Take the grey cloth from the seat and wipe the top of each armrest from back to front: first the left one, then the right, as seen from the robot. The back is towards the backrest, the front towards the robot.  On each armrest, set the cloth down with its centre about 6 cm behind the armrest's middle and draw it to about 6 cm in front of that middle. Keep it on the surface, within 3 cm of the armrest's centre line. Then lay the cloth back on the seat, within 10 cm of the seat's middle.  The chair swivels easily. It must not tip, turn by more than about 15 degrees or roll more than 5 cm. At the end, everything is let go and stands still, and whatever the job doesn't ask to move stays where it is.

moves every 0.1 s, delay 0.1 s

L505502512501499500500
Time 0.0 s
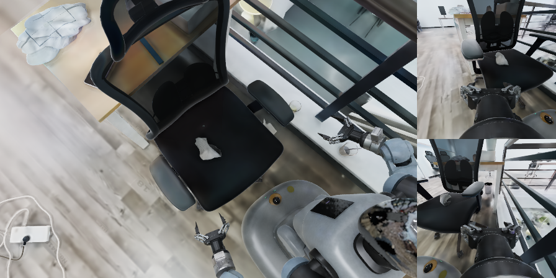C576 R631786339435556552563500578104e709752213 L499792239472560575594500535104e594753131

L509504524502498499500
L513503535503498498500e489506501
L511502538502498498500e482506499
L514503537501499498500
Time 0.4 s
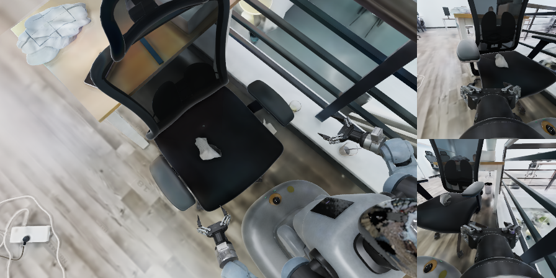C576 R631786339435556552563500578104e709752213 L502795249470560575592498539104e590755131

L511501538501498498500
L508501539500498497500e431491479
L510503538499499498500e416488481
L509504536498500498500
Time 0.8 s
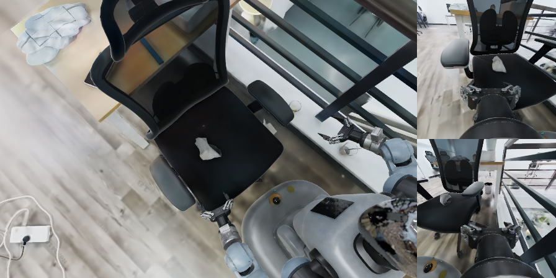C576 R631786339435556552563500578104e709752213 L504795264468560573590495544104e570756130

L507503538498499497500
L502502537497499498500e423504524
L502502538497499497500e427504533
L498501538497499497500
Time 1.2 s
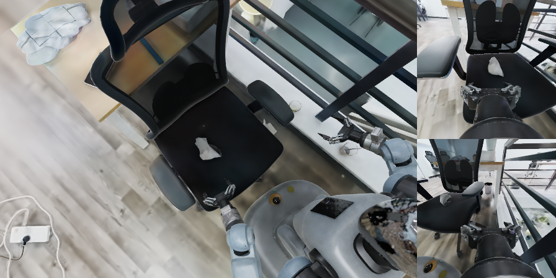C576 R631786339435556552563500578104e709752213 L507797278469565569588491547104e540757137

L497500538496499498500
L495499538496498497500e448505550
L494498539496498498500
L491498535496498498500
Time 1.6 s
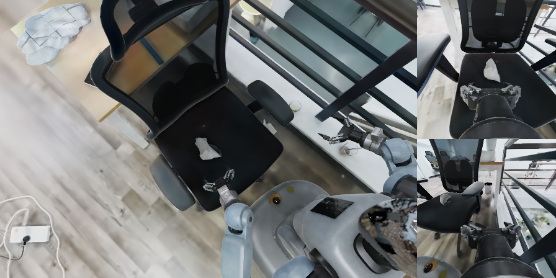C576 R631786339435556552563500578104e709752213 L505798293470571564586491551104e521759155

L497499524498500498500e473495532
L493498519498499499500e478494526
L494501517496499499500
L495499518497499499500
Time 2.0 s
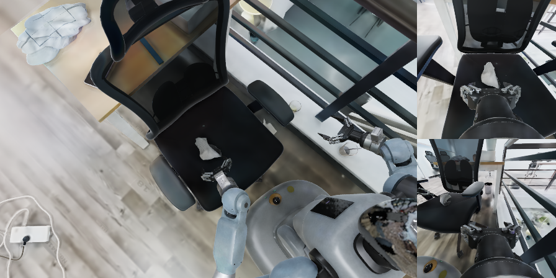C576 R631786339435556552563500578104e709752213 L504798301472575560585490552104e512759168

L497499514e485493520
L496499511499499499500e483488515
L495500509498499499500
L496500508
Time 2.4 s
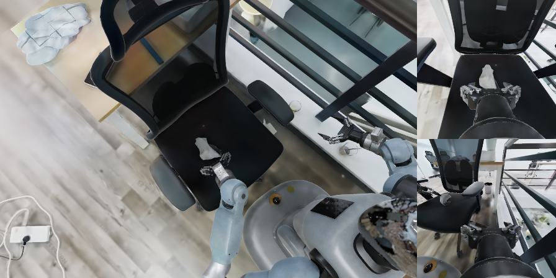C576 R631786339435556552563500578104e709752213 L503798306473577558584489554104e507758175

L498500507e486487510
L498500506499500499500e482482509
L496499506
L497499506499500500500
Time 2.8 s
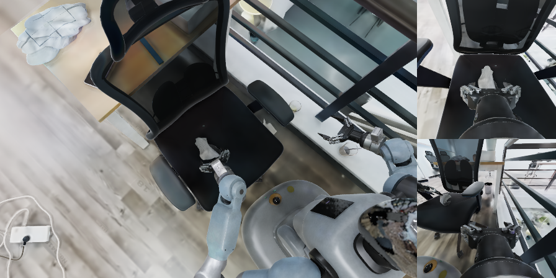C576 R631786339435556552563500578104e709752213 L502798308474578557584489554104e503754179

L499501503e491491506
Le492490503
L498500500
hold
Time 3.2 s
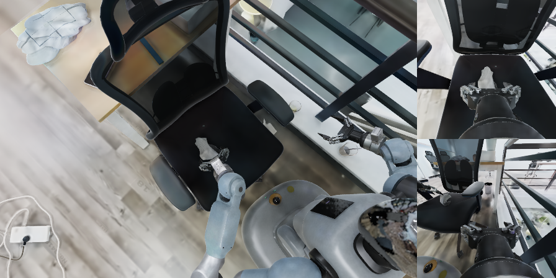C576 R631786339435556552563500578104e709752213 L502798309474578557584489553104e501753181

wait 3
L496507506
L494514512
L493520514499499500500e494495514
L493520514e491491514
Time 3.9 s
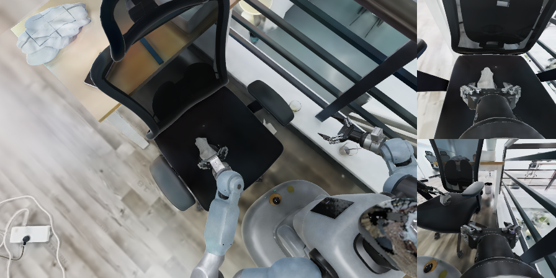C576 R631786339435556552563500578104e709752213 L501803313474578557583489554104e501753183

L492517512
L495511506
L498509505e492491506
L497508506e490487507
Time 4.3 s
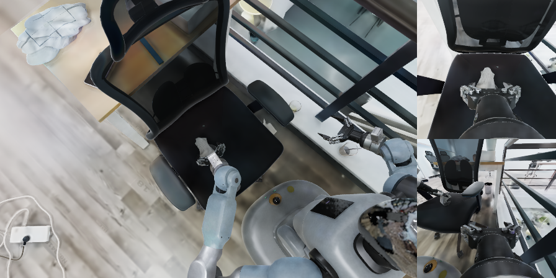C576 R631786339435556552563500578104e709752213 L499808317474578556583489554104e499751187

L495508505
L497507504
L498506504
L499505504e494491505
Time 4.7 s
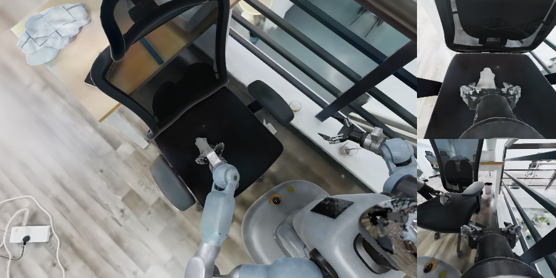C576 R631786339435556552563500578104e709752213 L498811319473578556583490554104e497748189

L498505504e492489506
L497504503
L497504502
L499503501500500500460
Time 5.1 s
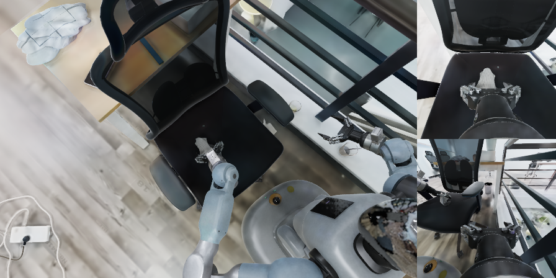C576 R631786339435556552563500578104e709752213 L497812320473578556583490554104e496747191

L500501501500500500460
L501500501500500500460e497496502
L501500500500500500460e497496502
L500500500500500500466
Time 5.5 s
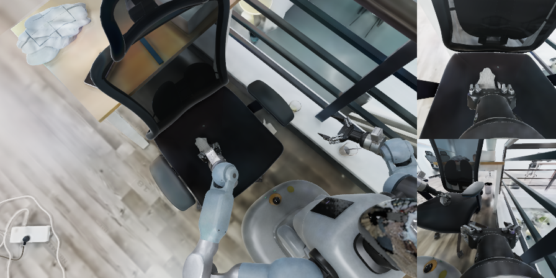C576 R631786339435556552563500578104e709752213 L497813320473578556583489554050e495746191

L500500500500500500479
L500500500500500500489
L500500500500500500489
L500500500500500500489
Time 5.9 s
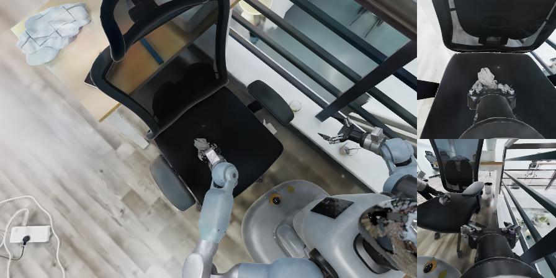C576 R631786339435556552563500578104e709752213 L497813320473578556583490554040e495745191

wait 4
L500490500
L500480500
L499466501
L498459500
L496455500
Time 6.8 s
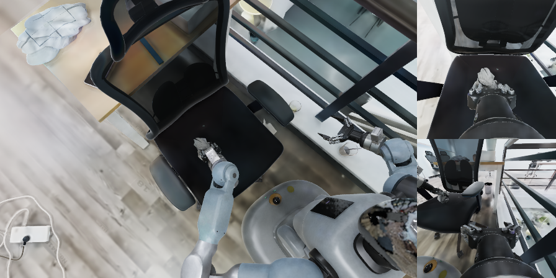C576 R631786339435556552563500578104e709752213 L497802319473579555583490555040e493742191

L495456499e488477499
L496472500e491482499
L497489501
L502501499
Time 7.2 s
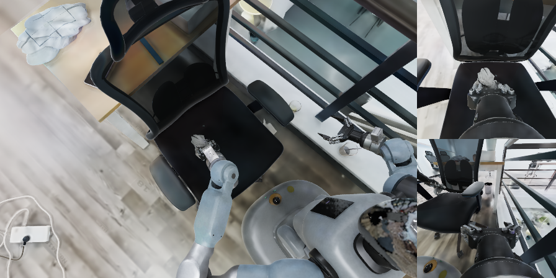C576 R631786339435556552563500578104e709752213 L495791319473578556583489555040e490737191

hold
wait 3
L497488498500498500490
L494475495500497500490
L488456495501495501490
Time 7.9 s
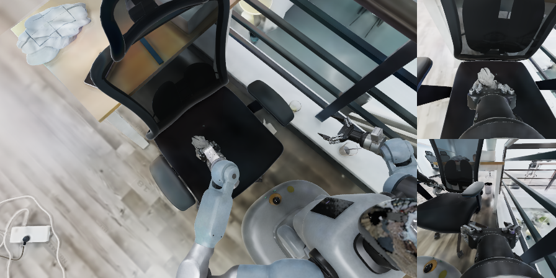C576 R631786339435556552563500578104e709752213 L495789318473579555582490556040e490735191

L484447493501493501490
L481444492502492501490e489469500
L477446489502491501490e489466497
L469453483501490502490
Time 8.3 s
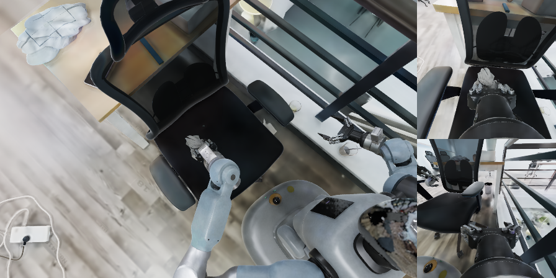C576 R631786339435556552563500578104e709752213 L487768313466579551574489566040e487727190

L467459480501490501490
L466471480501491501490
L468481482501493501490e497476481
L470489480500493500490e498475480
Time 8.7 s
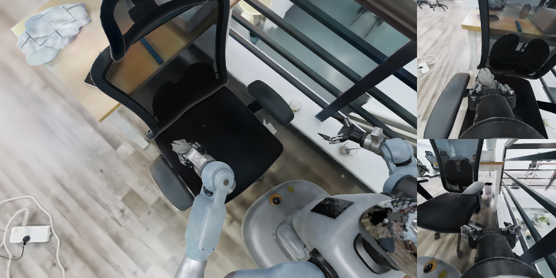C576 R631786339435556552563500578104e709752213 L475757304460579547566489574040e485718185

L467492479500493501490
L468497480500494500490
L469500479500494500490
L469502479500494500490
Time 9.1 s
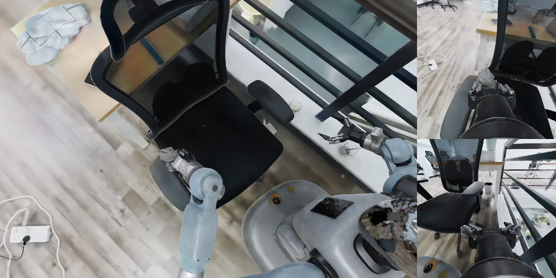C576 R631786339435556552563500578104e709752213 L463755296455578543559490580040e485712176

L469505479500495500490e504490480
L474505482500496500490e503489484
L475509483500497500490
L475514484
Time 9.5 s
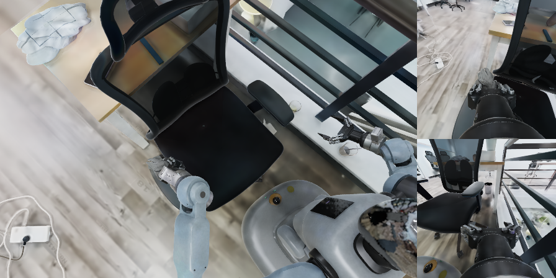C576 R631786339435556552563500578104e709752213 L453757290453578542555489583040e487710169

L481521486
L490525491
L498521497
L498517497
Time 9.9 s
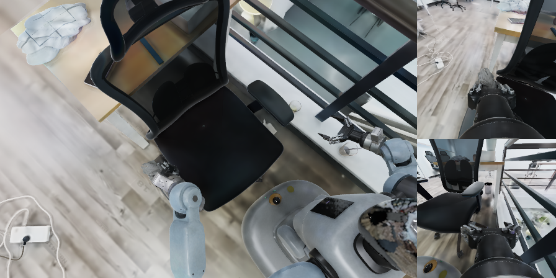C576 R631786339435556552563500578104e709752213 L448765286453578541554489583040e488709165

L502509495
L505505491
L512504484
L518505480
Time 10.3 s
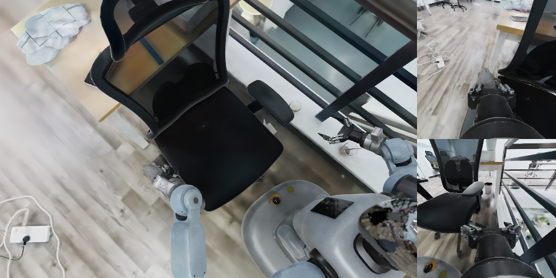C576 R631786339435556552563500578104e709752213 L449766283452578541554489584040e490708161

L522505476
L524506474
L525506473
L525507473
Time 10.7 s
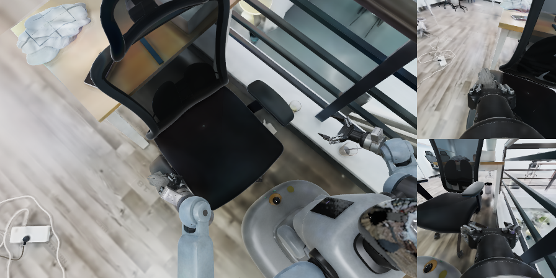C576 R631786339435556552563500578104e709752213 L456765273452577541554489584040e494704152

L524508474
L523508475
L521508478
L518508482
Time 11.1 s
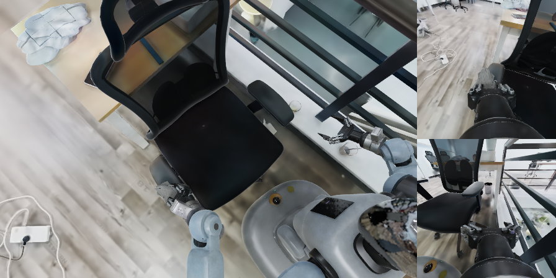C576 R631786339435556552563500578104e709752213 L463766264452577542554489584040e500700144

L513508488
L509508492
L505500495
L504492497
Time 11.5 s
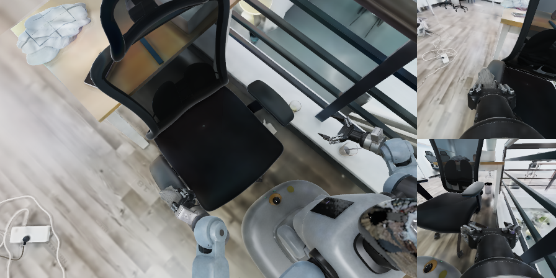C576 R631786339435556552563500578104e709752213 L466766261452578541554489583040e502698140

L504479501
L504468504
L502476506
L500490504
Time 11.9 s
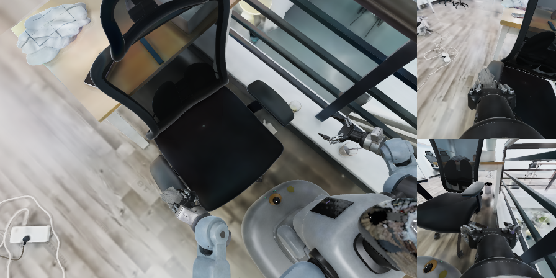C576 R631786339435556552563500578104e709752213 L468758261453578540554489584040e502698140

L500498501
hold
L500498501
hold
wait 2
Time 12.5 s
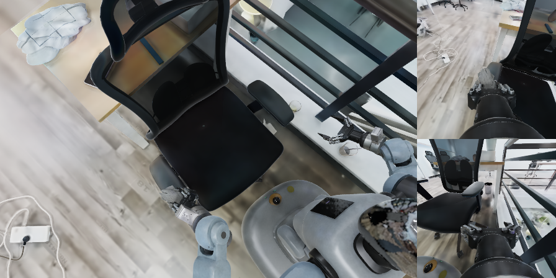C576 R631786339435556552563500578104e709752213 L468758261453578541554489583040e501699142

hold
L509498512500501501490
L518497523500503501490
L525497531500505500490
L523497529500505500490
L523496531501505499490
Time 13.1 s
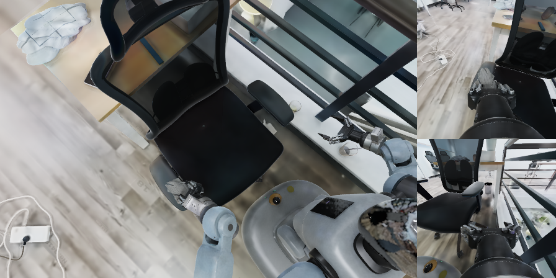C576 R631786339435556552563500578104e709752213 L476757271455578542559490581040e495703151

L515497520501503499490
L514498521501504500490
L517499524500505500490
L523499530500506500490
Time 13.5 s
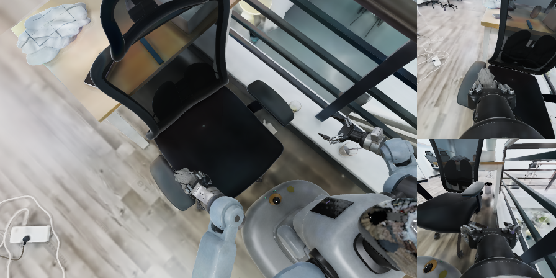C576 R631786339435556552563500578104e709752213 L484756281458578546564490576040e490707161

L514499520500503500490
L515500520500504500490
L517500524500505500490
L523501529500507500490
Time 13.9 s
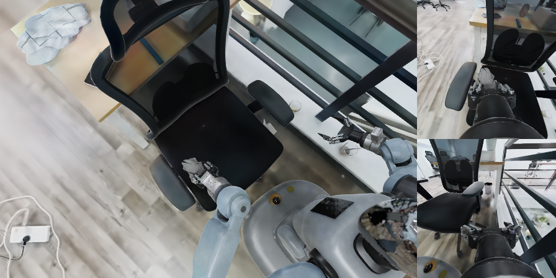C576 R631786339435556552563500578104e709752213 L490755289461578548568490573040e487710171

L514501519500504500490
L514501519500504500490
L517501525500505500490e495494526
L522501529500507500490e494492531
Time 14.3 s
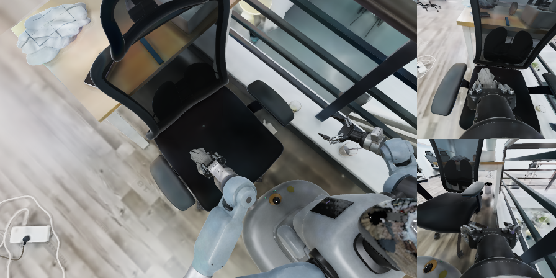C576 R631786339435556552563500578104e709752213 L499755300465578552574489566040e484712182

L513500519500504500490
L514501519500505500490
L518501525500506500490
L522501529500507500490e498490531
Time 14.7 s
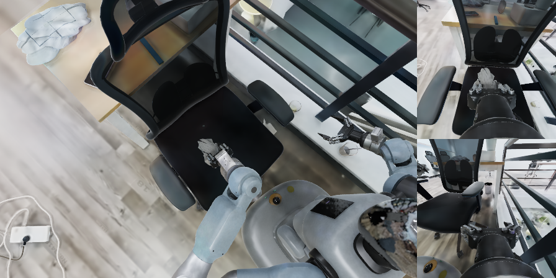C576 R631786339435556552563500578104e709752213 L507755309470578555580489559040e483710192

L513501520499505500490e498485519
L512501519499504500490
L517501525500506500490
L523501529500507500490
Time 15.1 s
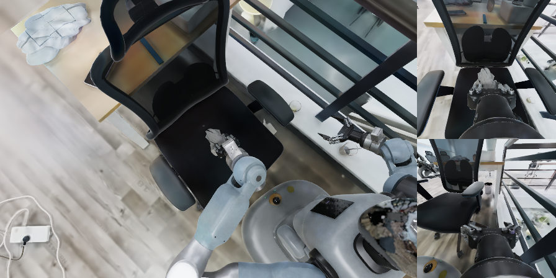C576 R631786339435556552563500578104e709752213 L514755319475578557585489552040e483707202

L513501519500504500490e501488519
L513501520500505500490e501485518
L515501525500506501490
L521501529500507500490
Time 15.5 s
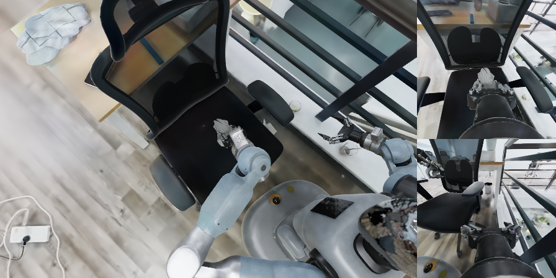C576 R631786339435556552563500578104e709752213 L522755329480578559589489545040e484705212

L513502519499504500490
L512501519500503500490e504489519
L517501525500505500490e506487524
L521500529500507500490
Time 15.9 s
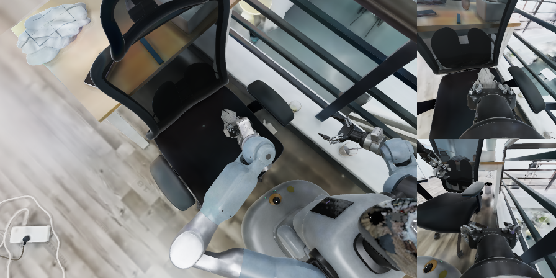C576 R631786339435556552563500578104e709752213 L529755338485578561592489537040e486703221

L512501520500504500490
L512502520500503500490
L517502525499505501490e510492524
L522501529499506500490e512491528
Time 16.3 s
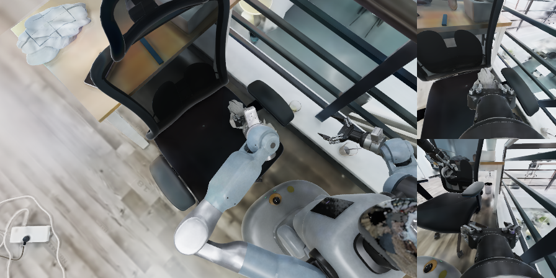C576 R631786339435556552563500578104e709752213 L537755347489578561595489530040e489701230

L511500520500503500490
L511501520500503500490
L517502525500504501490
L522502529500505500490
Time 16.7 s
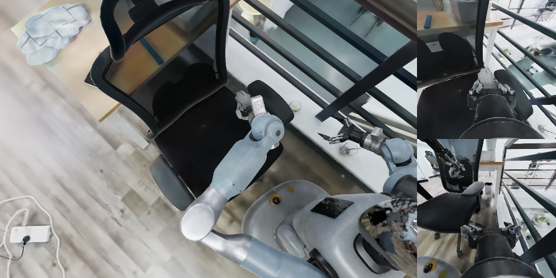C576 R631786339435556552563500578104e709752213 L544755357493578562597490524040e494699239

L512502519500503500490
L510502520500502500490e511490517
L517503525500503500490e516489522
L520502529500504501490
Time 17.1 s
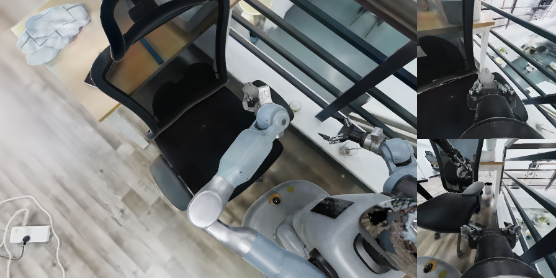C576 R631786339435556552563500578104e709752213 L552755366497578562598489518040e500698248

L518507529
L516512529
L512512519
L505518511e510499510
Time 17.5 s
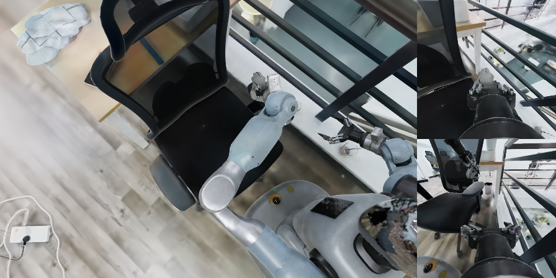C576 R631786339435556552563500578104e709752213 L560758376498578563598490515040e507697257

L503523509e508501508
L501523505
L500520502
L501513496
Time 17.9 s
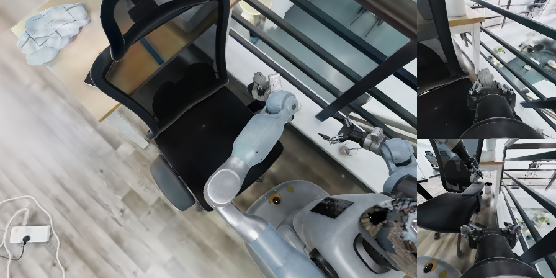C576 R631786339435556552563500578104e709752213 L561765379498578563598490516040e509698259

L505507493
L513505485
L518505479e497498497
L524506474e497500497
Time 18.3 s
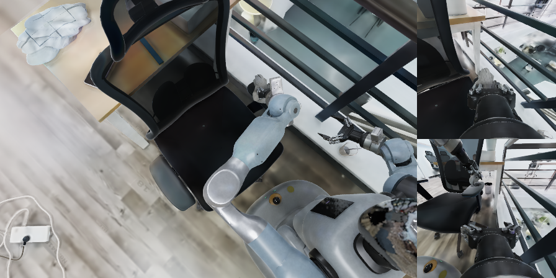C576 R631786339435556552563500578104e709752213 L564765375497577563598490517040e509699259

L525506472
L526507471
L526507471
L525508472e499514499
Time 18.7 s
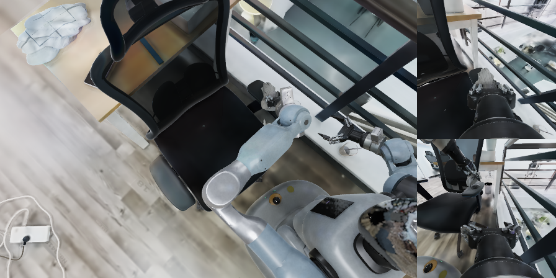C576 R631786339435556552563500578104e709752213 L572765366496577564598490517040e508699258

L525509473e500516500
L522509477
L519509480498502499490
L513509486
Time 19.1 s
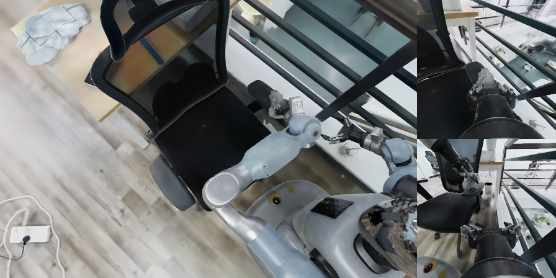C576 R631786339435556552563500578104e709752213 L580765357497577564598490517040e509702259

L509508490
L505500494
L504493495
L500480496
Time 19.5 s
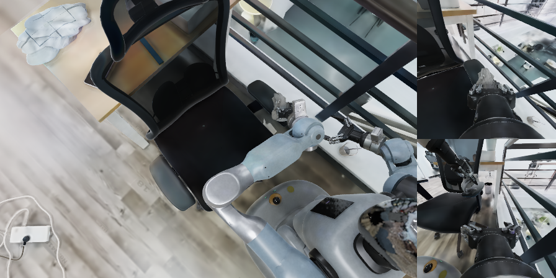C576 R631786339435556552563500578104e709752213 L582765355498578562598490516040e509700258

L497469497e497477496
L497477500e497482496
L498492501
hold
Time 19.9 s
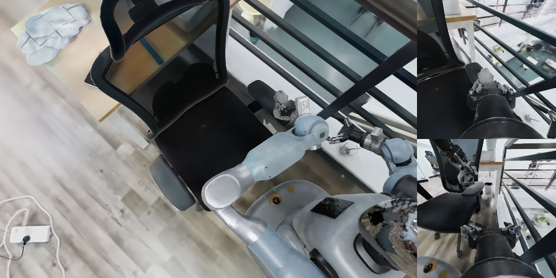C576 R631786339435556552563500578104e709752213 L581757354498578562598490516040e507695257

L500502499
L499502499
L499502499
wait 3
L488500495
L476500491
L467501488
L468503486
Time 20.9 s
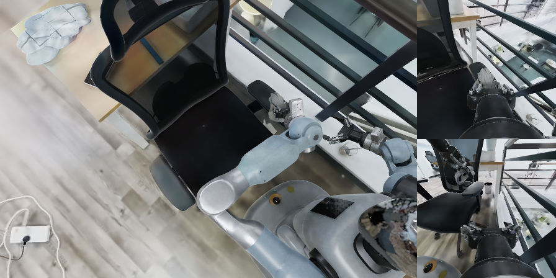C576 R631786339435556552563500578104e709752213 L573757351498578562598490516040e502696251

L468504486
L469508487
L469511487
L470513486
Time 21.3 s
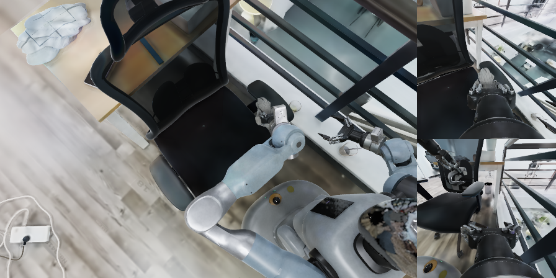C576 R631786339435556552563500578104e709752213 L559760346498578563598490516040e494697240

L472516487
L473519488
L473521487
L474523488
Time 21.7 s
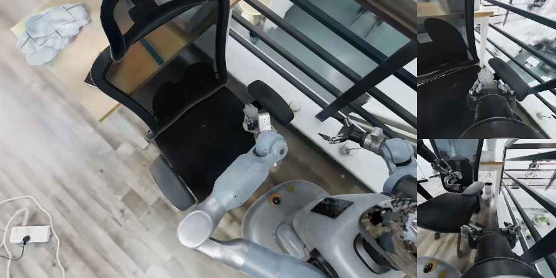C576 R631786339435556552563500578104e709752213 L548766342498578563598490516040e489700229

L476525489
L478527489
L478528489
L478529490
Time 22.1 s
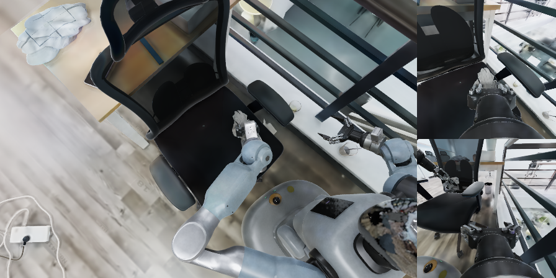C576 R631786339435556552563500578104e709752213 L539775338498578563598490515040e486704220

L477529490
L477529490
L477529490
L478529491
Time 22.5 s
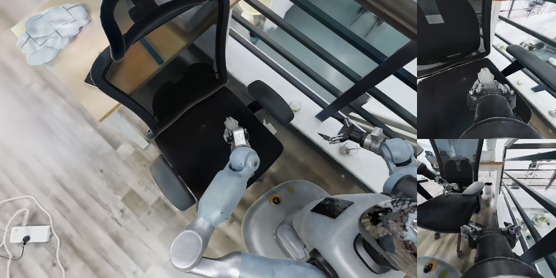C576 R631786339435556552563500578104e709752213 L530788334499578563598490515040e484708212

L477530492
L478531492
L481526492
L484524494
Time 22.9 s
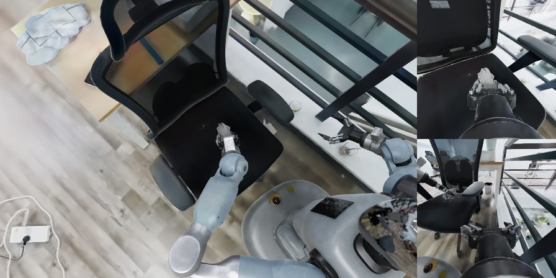C576 R631786339435556552563500578104e709752213 L522799331499578562598490515040e484711208

L486522496
L487521495
L489517496
L492514498
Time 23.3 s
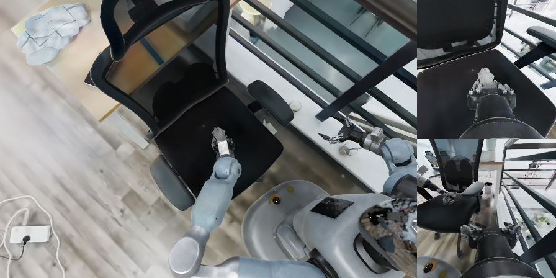C576 R631786339435556552563500578104e709752213 L517807329499578562598490515040e484714206

L494512498
L495509499
L496506500
L496505500
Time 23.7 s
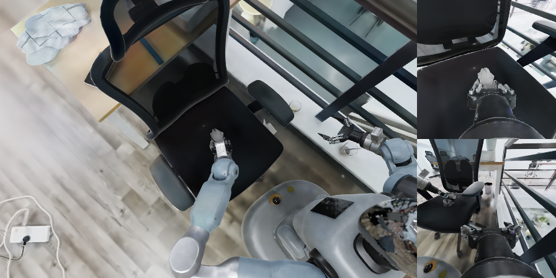C576 R631786339435556552563500578104e709752213 L516810329498578562598490516040e484715206

L497506500
L497507500
L497507500
L499505500
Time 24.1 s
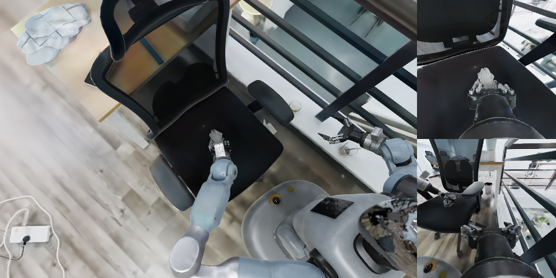C576 R631786339435556552563500578104e709752213 L515813328498578562598490516040e484716206

L499502500
hold
hold
hold
L500501500500500500540
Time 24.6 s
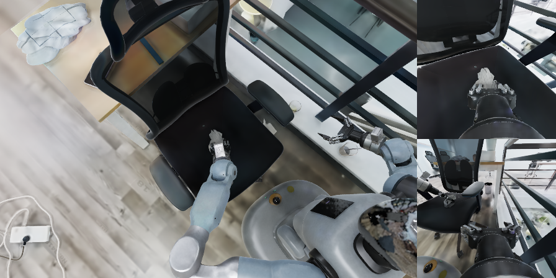C576 R631786339435556552563500578104e709752213 L515813328498578562598490516040e484716206

L500501500500500500540
L500501500500500500540
L500500501500500500536
L500500501500500500524
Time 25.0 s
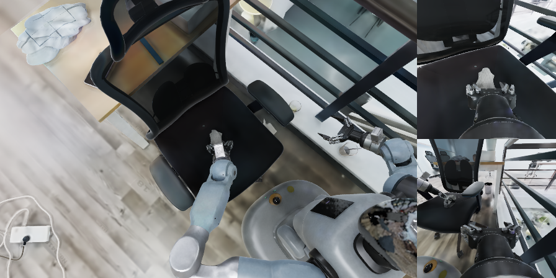C576 R631786339435556552563500578104e709752213 L515813328498578562598490516091e484716206

L500499500500500500512
L500499500
hold
hold
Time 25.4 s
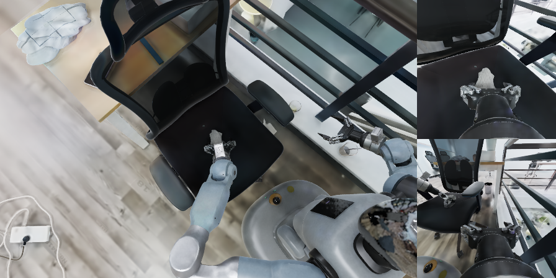C576 R631786339435556552563500578104e709752213 L515813328498578562598490516103e484715204

hold
L500491494
L500483487
L501472481
L502466478
L503461480
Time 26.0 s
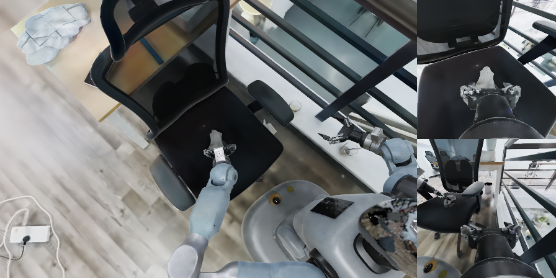C576 R631786339435556552563500578104e709752213 L514805321498579562598490516103e483711197

L503458483
L503456487
L502455489e501489477
L501472495
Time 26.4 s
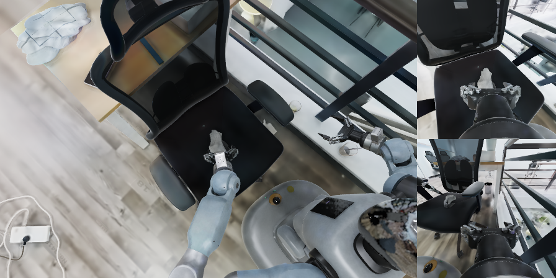C576 R631786339435556552563500578104e709752213 L515791314498579561598490516103e483706189

L501489501
hold
hold
hold
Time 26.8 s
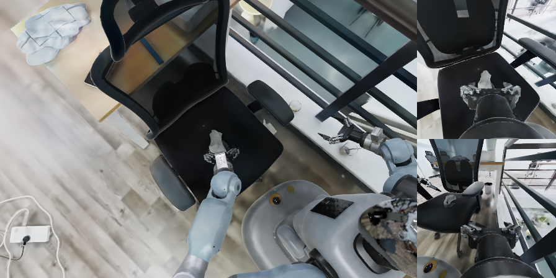C576 R631786339435556552563500578104e709752213 L515786314498578562598490516103e483705186

hold
hold
hold
hold
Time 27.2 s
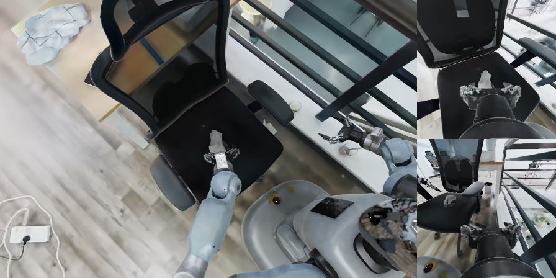C576 R631786339435556552563500578104e709752213 L515786314498578562598490516103e483705186

hold
hold
hold
hold
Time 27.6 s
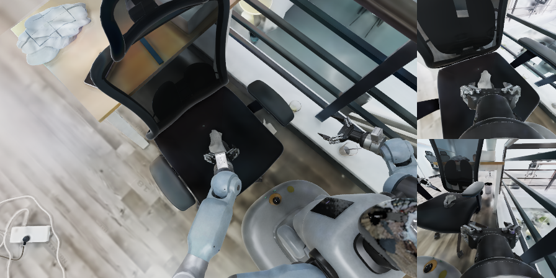C576 R631786339435556552563500578104e709752213 L515786314498578562598490516103e483705186

hold
hold
hold
hold
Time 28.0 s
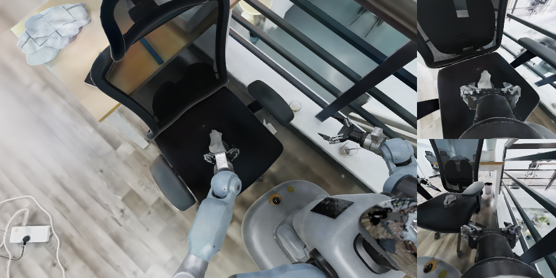C576 R631786339435556552563500578104e709752213 L515786314498578562598490516103e483705186

done
